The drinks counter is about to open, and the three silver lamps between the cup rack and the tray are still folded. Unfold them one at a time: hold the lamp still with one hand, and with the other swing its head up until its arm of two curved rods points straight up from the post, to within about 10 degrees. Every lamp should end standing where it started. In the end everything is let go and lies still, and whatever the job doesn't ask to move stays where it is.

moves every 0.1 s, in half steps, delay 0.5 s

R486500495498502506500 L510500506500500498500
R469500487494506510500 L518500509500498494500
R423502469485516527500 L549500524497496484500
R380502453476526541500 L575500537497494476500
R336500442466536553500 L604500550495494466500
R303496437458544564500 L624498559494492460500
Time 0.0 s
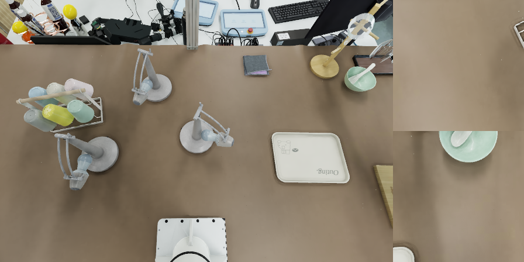C569 R695645332506600496600494495088 L291630308484599498597515480088

R284492444452552566500 L637498565492492456500
R272490453450558566500 L645496569490490454500
R265488469448562562476 L651494570488490454460
R261488483446564558476 L653490570488490454460
R260488501446566552476 L655488570486492454460
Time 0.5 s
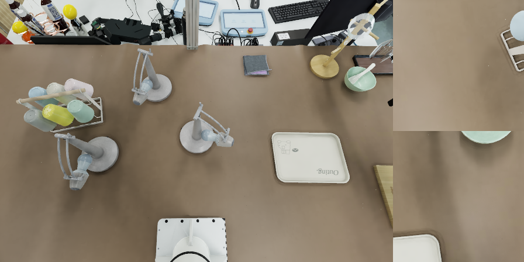C569 R683646326490599487599508485088 L299630312493600497598506482088

R260490515448566548490 L655488570486492454490
R263494529449566540487 L655486568486494454460
R265498541453564536500 L655486568486496456460
R268502551457562528500 L655484568488498456460
R270504557459562524500 L653484566488500456460
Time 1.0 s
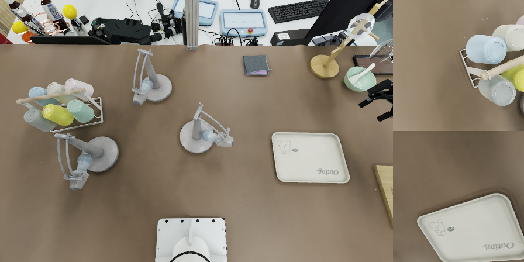C569 R649645319452583471582531452082 L320630322517598492598482487080

R270506565463558517500 L651484566490504458467
R272508567466556513500 L649484566492506458482
R273508571470552509500 L649484566494510460491
R275508573472550507500 L647484564498512460493
R275508575474546505500 L645484565501516462500
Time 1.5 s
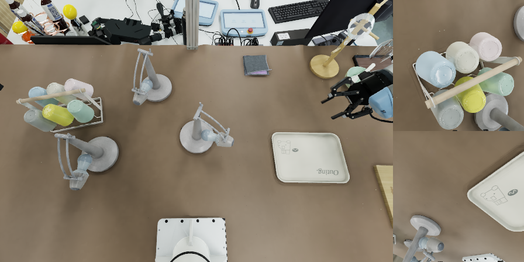C569 R613644323426562473554529421064 L343628332539591486591459492026

R277506577476542503500 L644486563505518462500
R277504577478540503500 L642488563507520462500
R277504577480538501500 L640490561509520464500
R275502577484538501500 L640494561513520463500
R275500577484538501500 L638496561515520465500
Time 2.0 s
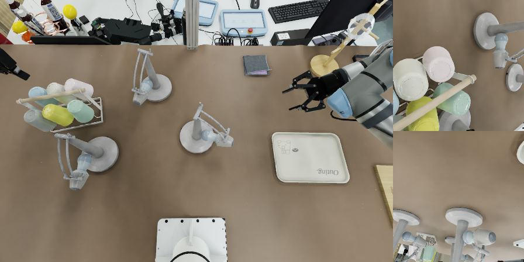C569 R579645333416552486527517405064 L365626342557580481580441491001

R275498577486538501500 L638502559517520465500
R275498577488538498500 L636508559519520467500
R275498575490538500500 L634518557521522469500
R275498575492540500500 L630526555523522471500
R275500575494540502500 L626538551525520473500
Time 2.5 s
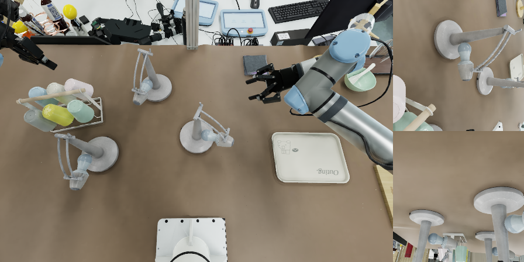C569 R545646345414550498506506400064 L386624352570568478565427481001

R275500575496540504500 L622550549525520477500
R279504574500540508500 L614566546523516479500
R281508574504540510500 L608580542521514483500
R297512570507538514500 L593588536515506485500
R312514565509534518500 L579594533512502490500
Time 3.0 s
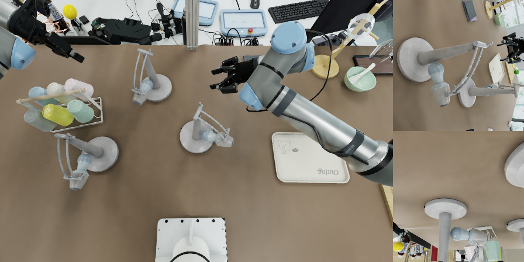C569 R512646357415551513485500401064 L406626360578558476549420467001

R352512550509526518500 L559580526508498492500
R385510538509520516500 L543566518504496496500
R425506523504512512500 L528544511
R454502514502508508500 L518528505
R474500505 L510514504
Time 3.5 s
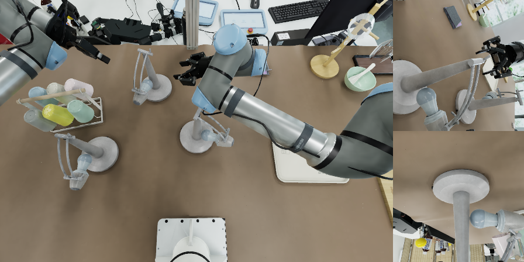C569 R479647369417547530465500406064 L423636367582552476538420454001

R486498503 L506508502
R492498500 L504504500
R494498500 L504502500
R496498498
hold
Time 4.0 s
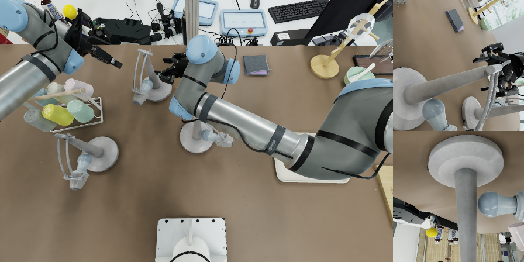C569 R464649374418540540456500410064 L429645370583551478537420453001

hold
hold
hold
hold
R478510511 L504502498
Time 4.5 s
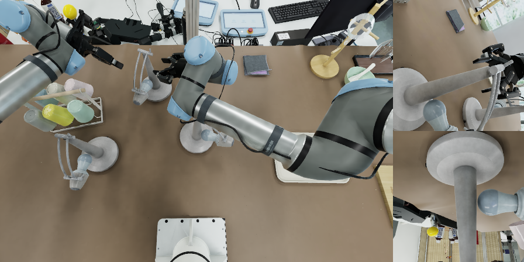C569 R462649375418539541455499411064 L429645370583551478537420453001

R459524520502500498500 L508506498
R435536530 L520514493502502500500
R421544539 L530520491
R425540537 L542528488
R437534530 L549534484
R455524522 L555538484
R471516515 L559538484
R484510509 L555536484
R492506504 L552532486
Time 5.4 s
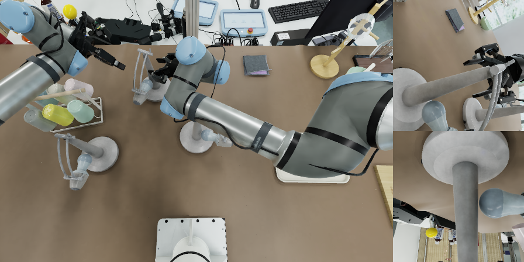C569 R455653378418540541455500411064 L431647369583551478536420452001

R496504502500500500460 L542526488
R498502502500500500460 L534520491
R500502500500500500460 L524514493
L516510495
R500500500500500500460 L508502494498500498500
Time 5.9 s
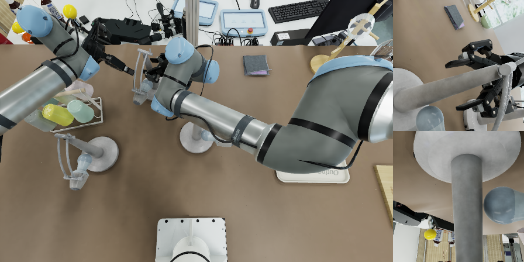C569 R449656381418540541455500411064 L440652367583551478536420452001

R500500500500500500464 L502496492496498498500
R500500500500500500471 L495482486490496496500
R500500500500500500471 L491472478486492495500
R500500500500500500471 L487452470476488493500
L485434467470484491500
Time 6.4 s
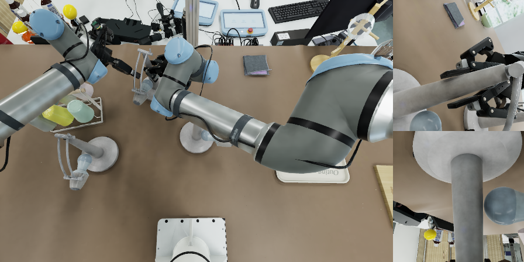C569 R448656381418540541455500411033 L444655366583551478536420452001

L487416470466482489500
L489406474462482489500
L493400484459482488500
L498398494459482488500
L502400504457484488500
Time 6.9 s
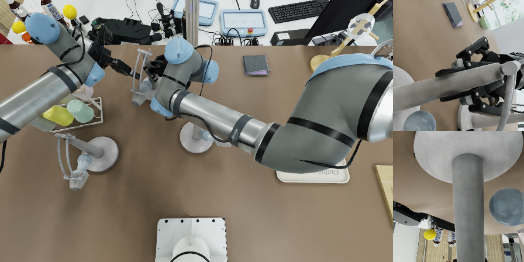C569 R448656381418540541455500410029 L444652363585548477536417458000

L507404514457484488500
L511408524457486488500
L515412533457486488500
L518418543457486486500
L522424551457488488500
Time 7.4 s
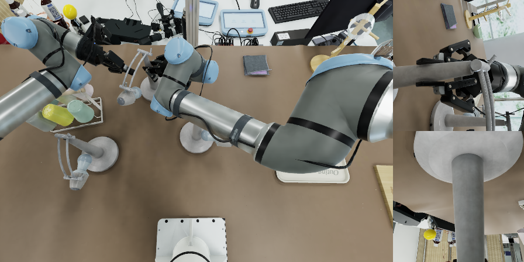C569 R448656381418540541455500411029 L443639360589538477534408479000

L526432559457488486500
L528438563455490486500
L529448569455490486500
L529456571455490488500
L527468567460492490500
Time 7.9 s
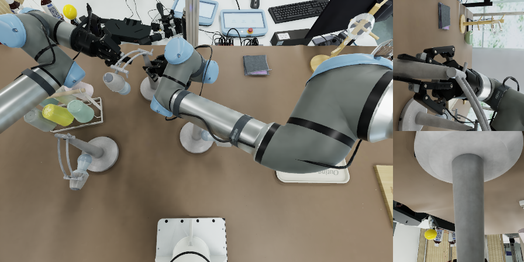C569 R448656381418540542455501411029 L445627363593528476529404503000

L522476563464494489500
L516484549472496491500
L512488540480496493500
L507492526488498496500
L505494516492498498500
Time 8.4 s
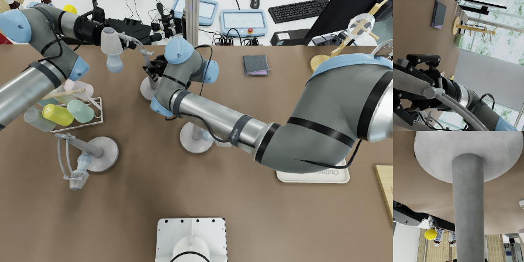C569 R448656381418540541455501411029 L450620371596516476522406527000

L502496508
L500496504
L500496504
L500496502
hold
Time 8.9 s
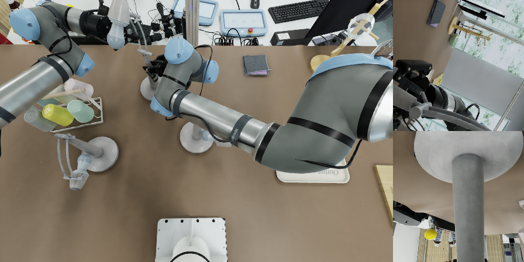C569 R448656381418540541455501411029 L452618378597509477518410540000

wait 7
R500500500500500500535 L496498488
R500498500500500498535 L491500476502502500500
R504496498500500498535 L487500472
R508492496500500498535 L481502473
R526482487502500500530 L459502486
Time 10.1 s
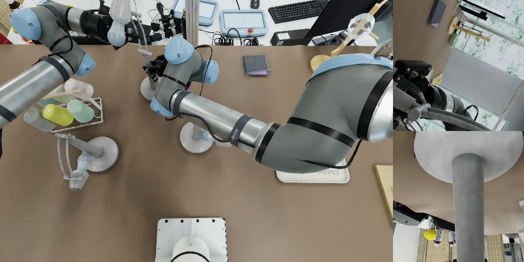C569 R448656381418540541455501411029 L453618379597508477518411542000

R545478480502500500514 L436498498500500500500
R575466467500500500500 L402494506502502502500
R596454456498498498500 L374490511506504506500
R616442444496492496500 L365494483525518515500
R628432433494484494500 L364498455543532524500
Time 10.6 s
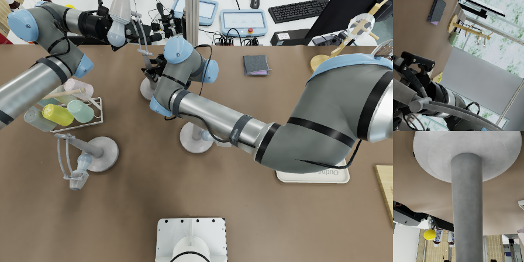C569 R448656381418540541455501410057 L452617376597508476517410541000

R624434433494474496460 L387504424563544532540
R614438436494468498460 L408510405577554535540
R600450442498462502460 L438514396589558533540
R588460449500456504490 L458518396595562530540
R578472453504452508460 L480518397597562526540
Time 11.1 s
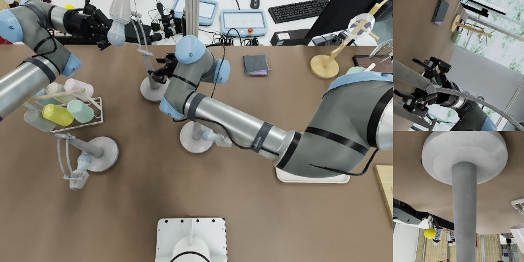C569 R458650375418541540457501410064 L438617375596511473521410537000

R570480457508450512464 L494518400599564524533
R567490459515446515477 L512518401601562520524
R567498459519444517476 L528520403603560518523
R566506457525440521484 L550524402605558514509
R570512455529436525500 L566524401607554512500
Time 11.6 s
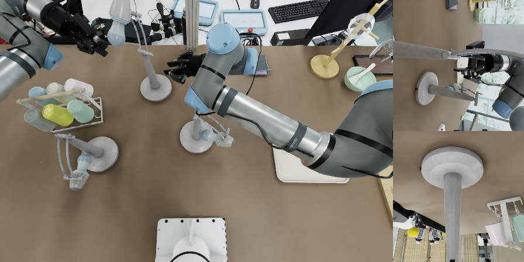C569 R474642366412542524473498404030 L427618361582540458540409492036

R576520451537432529500 L590530400602546510500
R582526447543428532500 L612536398600536508500
R588530443551426536500 L632542401590522505500
R592532440556426540500 L649548406582510503500
R596534436560428542500 L661550414572498499500
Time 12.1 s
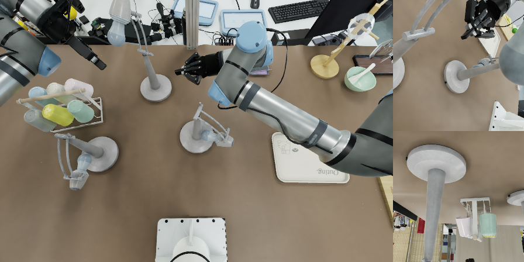C569 R483640359406534500501505400000 L429621346562569464537433436065

R600534434562432544500 L667550420566490495500
R603536430564434546500 L669550426560482492500
R605536428566436548500 L669550428556478488500
R609536426566438552500 L662552432551472480500
R611534424566440554500 L656552432547468472500
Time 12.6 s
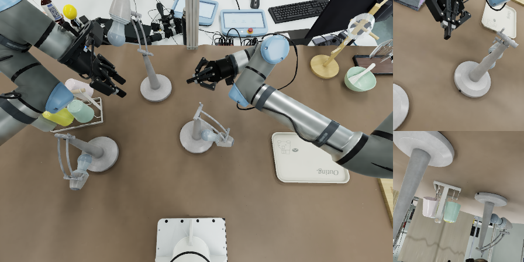C569 R494644351407520470535530411000 L446628331554584492525475406065

R615534420566442556500 L638550435540466458500
R617534417568444555500 L624550437536464447500
R611530422564448554500 L594544442528466437500
R603526426560452552500 L570540449519468431500
R582520441548464542500 L542530458512474440500
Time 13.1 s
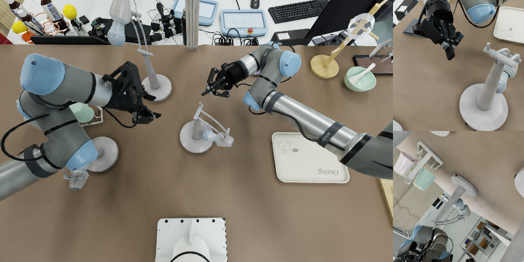C569 R508649340418513444549566443000 L472637320557579523533504406065

R564514456535472533500 L523522469506480450500
R543508472523482521500 L509514480503488466500
R525504485512490512500 L502508488501492480500
R514500493508494506500 L500504494500496490500
R508500498
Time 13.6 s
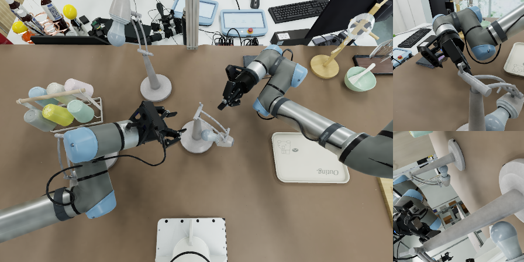C569 R525654328433514427538591482000 L490644311569556546550509414065

R504498500
hold
hold
hold
hold
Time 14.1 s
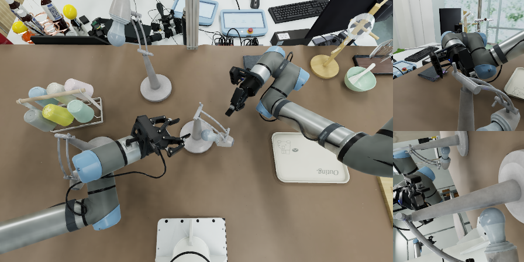C569 R531655323439516423528596497000 L492646308574542552557501418065

hold
hold
R496500496 L521512517
R492502490 L541524532
R483504479498502502500 L566536550
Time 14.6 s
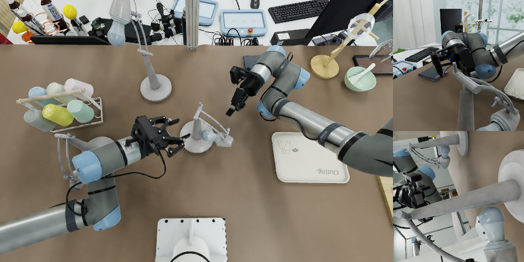C569 R532655323439516423528596498000 L492647308574542552557500418065

R477510469 L580542561
R468514455 L576538557
R462516447 L568532549
R458516442 L549522536
R456516440 L533514525
R460516441 L521506515
R462514445 L510502508
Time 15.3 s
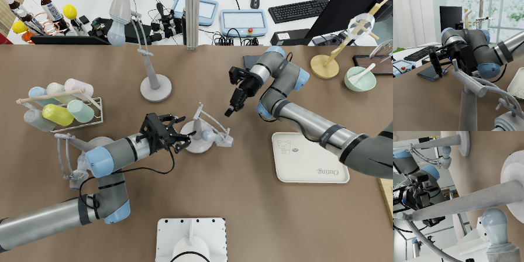C569 R530655322438516423527596498000 L499651312574542552557500418065

R470512455 L506500506500500498460
R477512463 L504498504500500498460
R485510475 L502498502500500498460
R491508482
R499502486 L500498502500500500460
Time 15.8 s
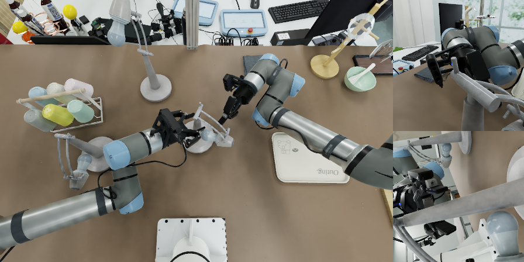C569 R523656314438515423527596497000 L506655317574542552557500418065

R506496488498500502500 L500498500500500500467
R515482485 L500498500500500500473
R523470483496498504500 L500498500500500500473
R531446481496496506500 L500498500500500500473
R537426481496494508500
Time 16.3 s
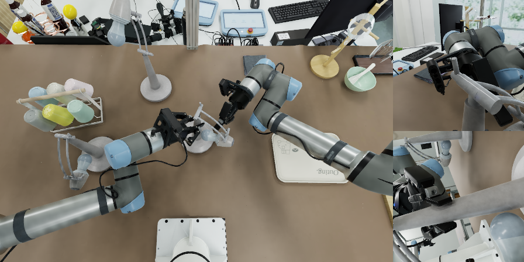C569 R520657310438515423527596497000 L506655318575542552557500418031

R535408483496494508500
R531396483496494510500
R520388487494494510500
R510384492494494510500
R496384498494494510500
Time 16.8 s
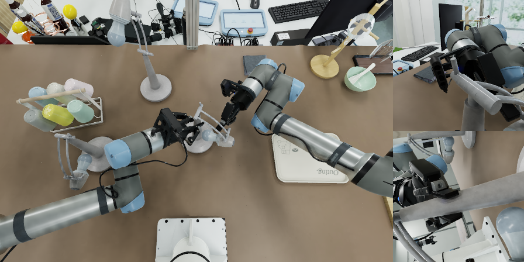C569 R522654308438514422526597497000 L506655318575542552557500418028

R484386505494494510500
R472396509494494510500
R462402513496494512500
R451412518496494512500
R443420522496494512500
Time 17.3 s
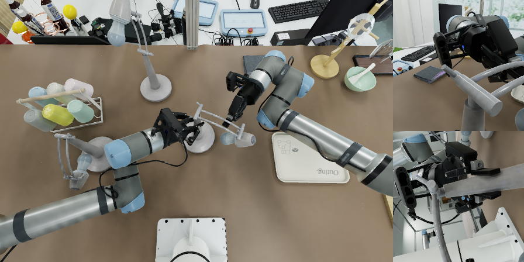C569 R525639306440509420521598495000 L506654318575542552557500418028

R435430526494494510500
R429440531494494510500
R423448533494494510500
R419454535494494510500
R423466533496494510500
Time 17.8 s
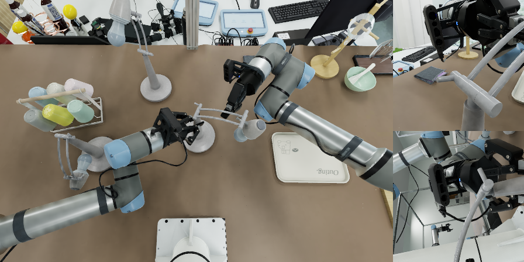C569 R521624308442504419516598493000 L506654318575541552557500418028

R429476529496494508500 L502504498
R443486520496496506500 L502504498
R457492516496496504500 L502504498
R470496509 L502504498
R482498505 L502504498
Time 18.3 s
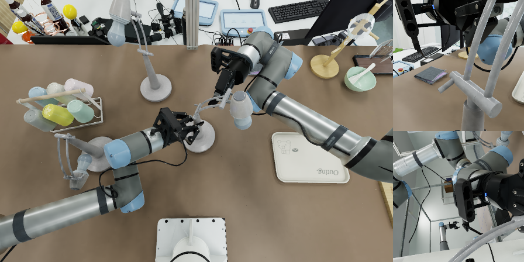C569 R511615312444499417511599492000 L506654318575541552557500418028

R490500500 L500504498
R494500498
R496500496
R496502496
R498502498
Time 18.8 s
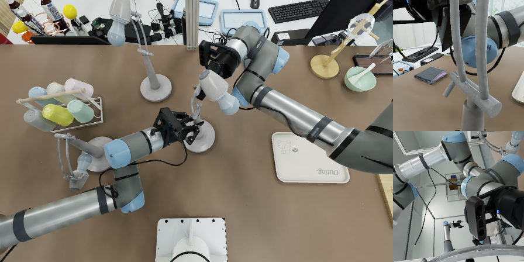C569 R503613316446496416508599490000 L506654318575541552557500418028

hold
hold
hold
hold
hold
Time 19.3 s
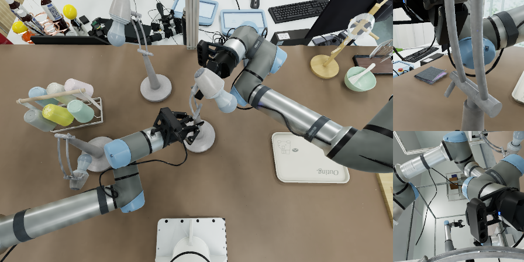C569 R502612316447496416508599490000 L506654318575541552557500418028

hold
R512500498 L500502500500500500537
R522498493 L498500502500500500537
R532498497 L492496496500500500537
R538498503498502500500 L484492493500500500536
R558500544 L455474472500500500526
R573504583 L430462455500500500511
R585516585488500494500 L401446424496508512500
R591522573475500487500 L382434398491518526500
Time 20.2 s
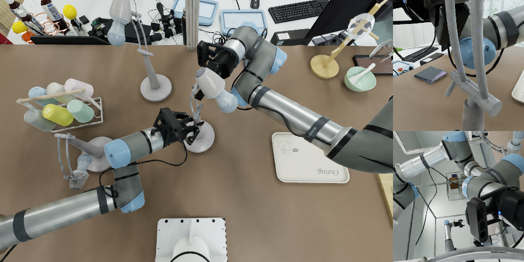C569 R503613315447496415508599490000 L506654318575541552557500418033

R579534517459496480540 L363430377484534541460
R567544469445494474540 L349428364476546551460
R547552420433492469540 L331432362468556553460
R532562385425490465540 L319436359462562553490
R515560361422492461540 L309442361456564548460
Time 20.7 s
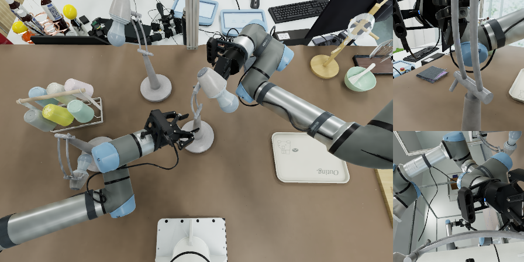C569 R511614322446494416509599487000 L499650313575543551556500417064

R502558350420492459536 L303446361452562542468
R488556344422494455524 L299448366447558536476
R476552343422494453524 L297448368445554530477
R458548345424496451516 L295450374439548524491
R442546348426498449500 L293450378435542518500
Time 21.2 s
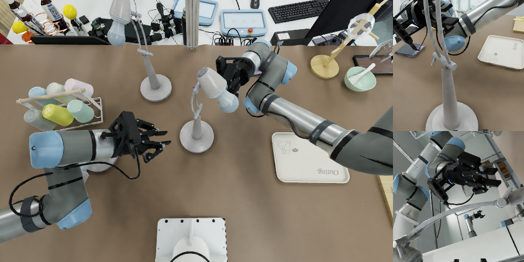C569 R520621317447478418523589461034 L476641294570566526535501406029

R411540359428502449500 L291452384426534511500
R385536370430504449500 L292452390420528505500
R348532396436512450500 L298458404416516491500
R319528417442518454500 L305466417415506481500
R296528448450526458500 L338476442425498475500
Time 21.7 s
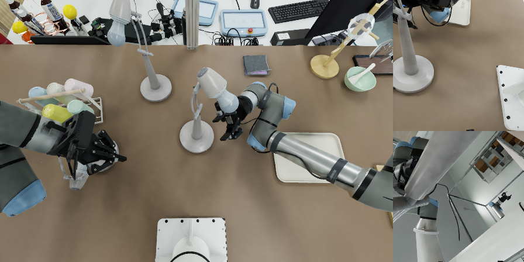C569 R517629294442459430542559431064 L446634274558580486507478403001

R339522468465522469500 L368486463443490470500
R329520486471528473500 L379498479449482462500
R320522505477534475500 L390516498458472454500
R301526520479540475500 L390532512462462443500
R285532534483546473500 L397552532476454439500
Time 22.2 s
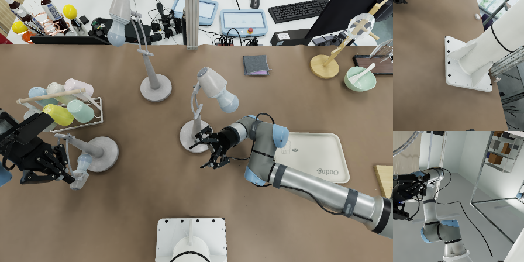C569 R498635276428454448550519415064 L415629258552567447494441419001

R278536544487550470500 L404568546488448434500
R280544554495550466500 L414584561508442436500
R282548562501548464500 L423596571522440439500
R293552570508544460500 L433608581538438445500
R299554576512540455500 L439616586550436450500
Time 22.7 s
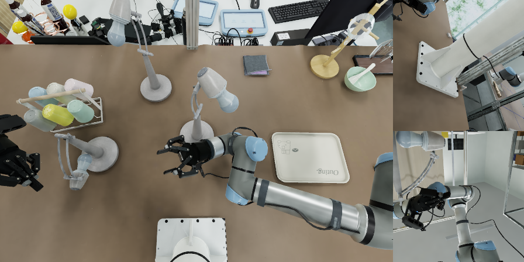C569 R470638275415459468536498407064 L396629255568538437486423438001

R321552575516534455500 L447616586557440462500
R341550572516530455500 L455612582561442470500
R378538557515522461500 L465594567553454480500
R408530546511516470500 L474574553544464488500
R441518528507510480500 L483550535530476495500
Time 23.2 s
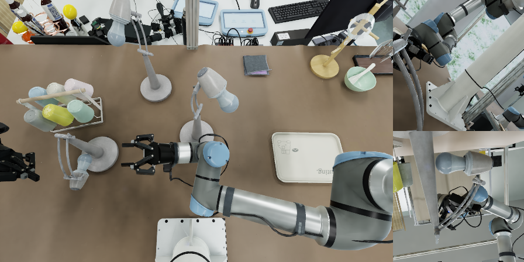C569 R437645283404475491511491401064 L384641263591512461479431430001

R467510517504506488500 L491530520518486497500
R482504511502504494500 L496516510510494500500
R492502506 L498508504
R496500504 L500504502
hold
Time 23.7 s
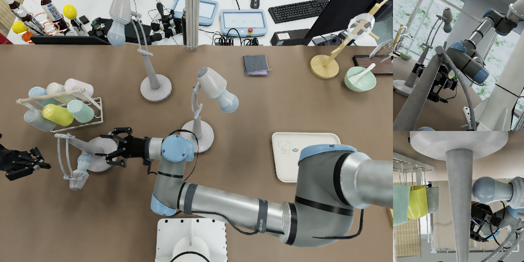C569 R415652293400496504496498400064 L378656275599503489491456410001

hold
hold
hold
hold
R472502499502498500500 L506500498
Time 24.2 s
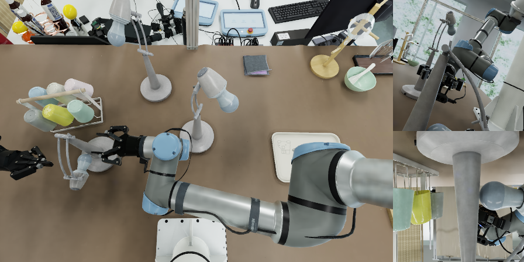C569 R412653294400500507493499400064 L377659276600503493495462408001

R444504498 L512500498
R414504499 L526500497
R392504500 L540498496
R400502500 L554498496500498498500
R412500501 L566498493
R438500500 L572500495
R458500502 L576500495
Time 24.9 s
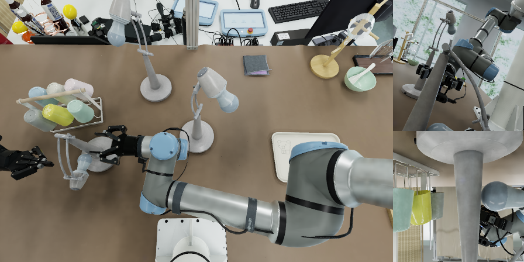C569 R409653295400500507493500400064 L377659276600503493495462408001

R476500501 L572500495
R488498500 L566500495
R494498500500500500460 L554498496
R496498498500500500460 L542498498
R498498498500500500460 L530498499
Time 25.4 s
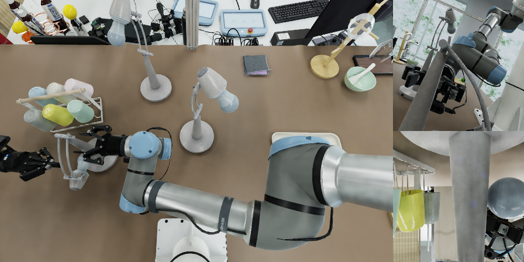C569 R395654295400500506494500400064 L385659276600503493495462408001

L520498499
R500500500500500500460 L512494496
R500500500500500500464 L506488492
R500500500500500500471 L501474482
R500500500500500500471 L497462474498500500500
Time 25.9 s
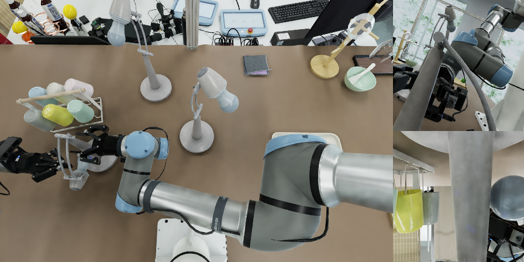C569 R393654295400500506494500400058 L394659275600503494495462408001

R500500500500500500471 L497440464498502498500
L494420458
L496402460498504496500
L497390464498504496500
L497382478498504496500
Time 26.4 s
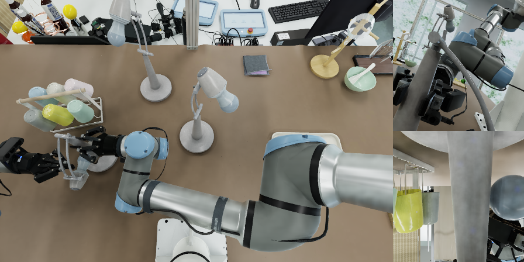C569 R393654295400500506494500400029 L396658274600503493495462408001

L500376488498504496500
L500374504498504496500
L503374518498504494500
L503380534498504494500
L506386546500504494500
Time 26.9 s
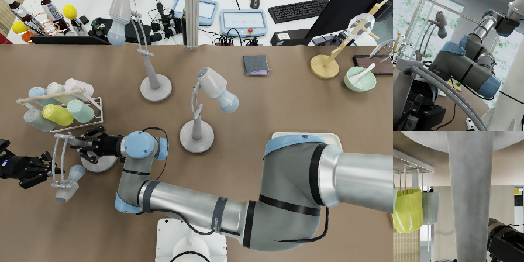C569 R393654295400500506494500400029 L395647268600502492493461408001

L506400556500504494500
L508410564500504494500
L509424572500504496500
L509434580498504496500
L509446586498506496500
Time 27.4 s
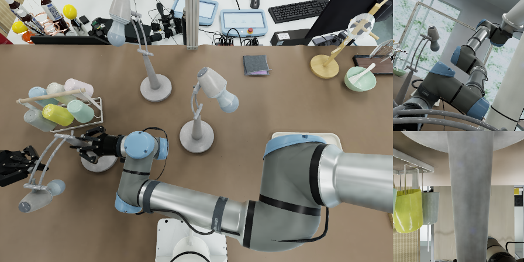C569 R393654295400500506494500400029 L395629270599500490491460409001

L507458592498504496500
L507468586498504496500
L505476578
L504482562
L504488548500502496500
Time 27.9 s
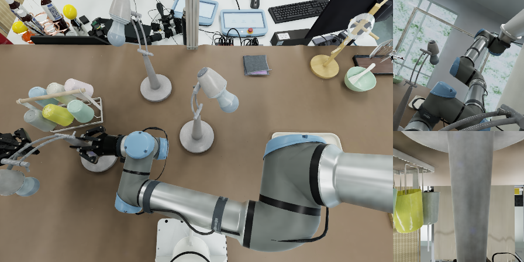C569 R393654295400500506494500400029 L397617279599497488488459410001

L501492532
L501494520
L500494510
L500496506
L498496504
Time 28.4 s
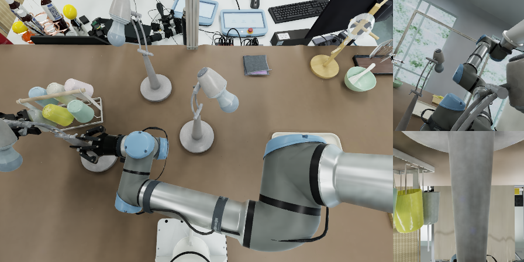C569 R393654295400500506494500400029 L398613291599496486485458410001

L498496502
hold
hold
hold
hold
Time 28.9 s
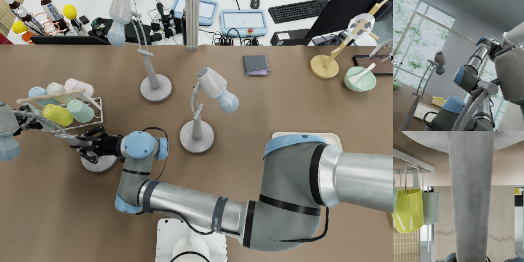C569 R393654295400500506494500400029 L398612294599495485484459410001

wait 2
R500500500500500500536 L499502486
R500500500500500500536 L499500476
R520500499500500500536 L479502479
R540500498500500500536 L461504485
R580502495500500500531 L424506499
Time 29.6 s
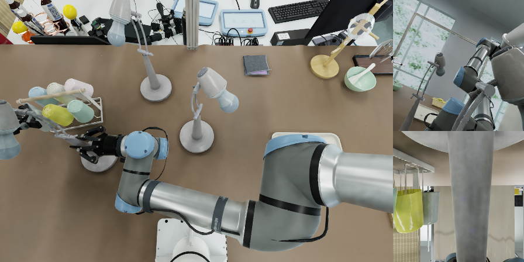C569 R393654295400500506494500400029 L398612294599494485484459410001

R614504496500500500514 L390508510
R630502495 L374510515500500502540
R636502497 L369510517500500502540
R616502498 L390508514500500502540
R594500498 L412506511500500502540
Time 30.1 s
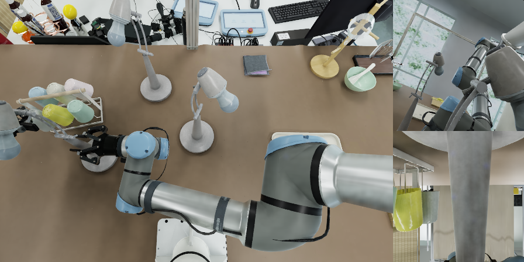C569 R395653294400500506494500400057 L396611292599494485484459410001

R562500500 L442504506500500500540
R538500501 L466504503500502500533
R522502503 L482504501500502500524
R512502504 L492502500500502500523
R508502504 L498502500500500500509
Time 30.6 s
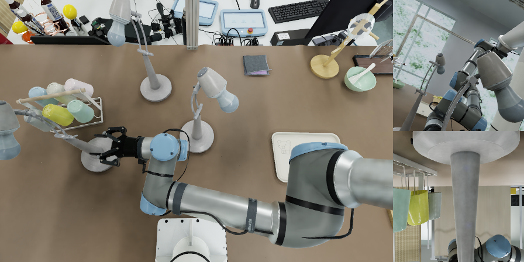C569 R412654293400499506494500400064 L379612294599494486485459410024

R506502504
R502502502
hold
hold
hold
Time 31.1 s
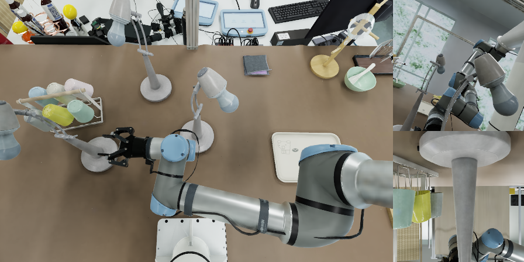C569 R418654293400500506494500400064 L373613295599494485484459410065

hold
hold
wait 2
R498496500
R498496500
hold
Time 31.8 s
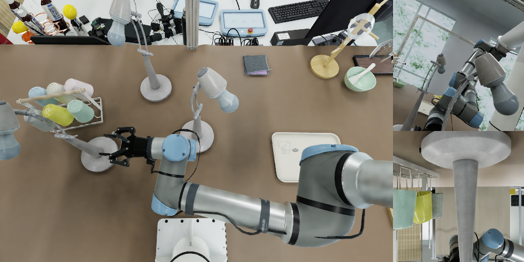C569 R418654293400500506494500400064 L373613295599495486485459410065

hold
hold
hold
hold
hold
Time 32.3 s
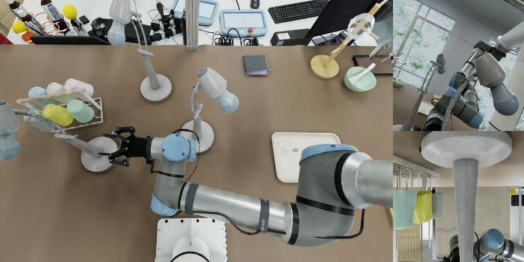C569 R418654293400500506494500400064 L373613295599494485484459410065

done
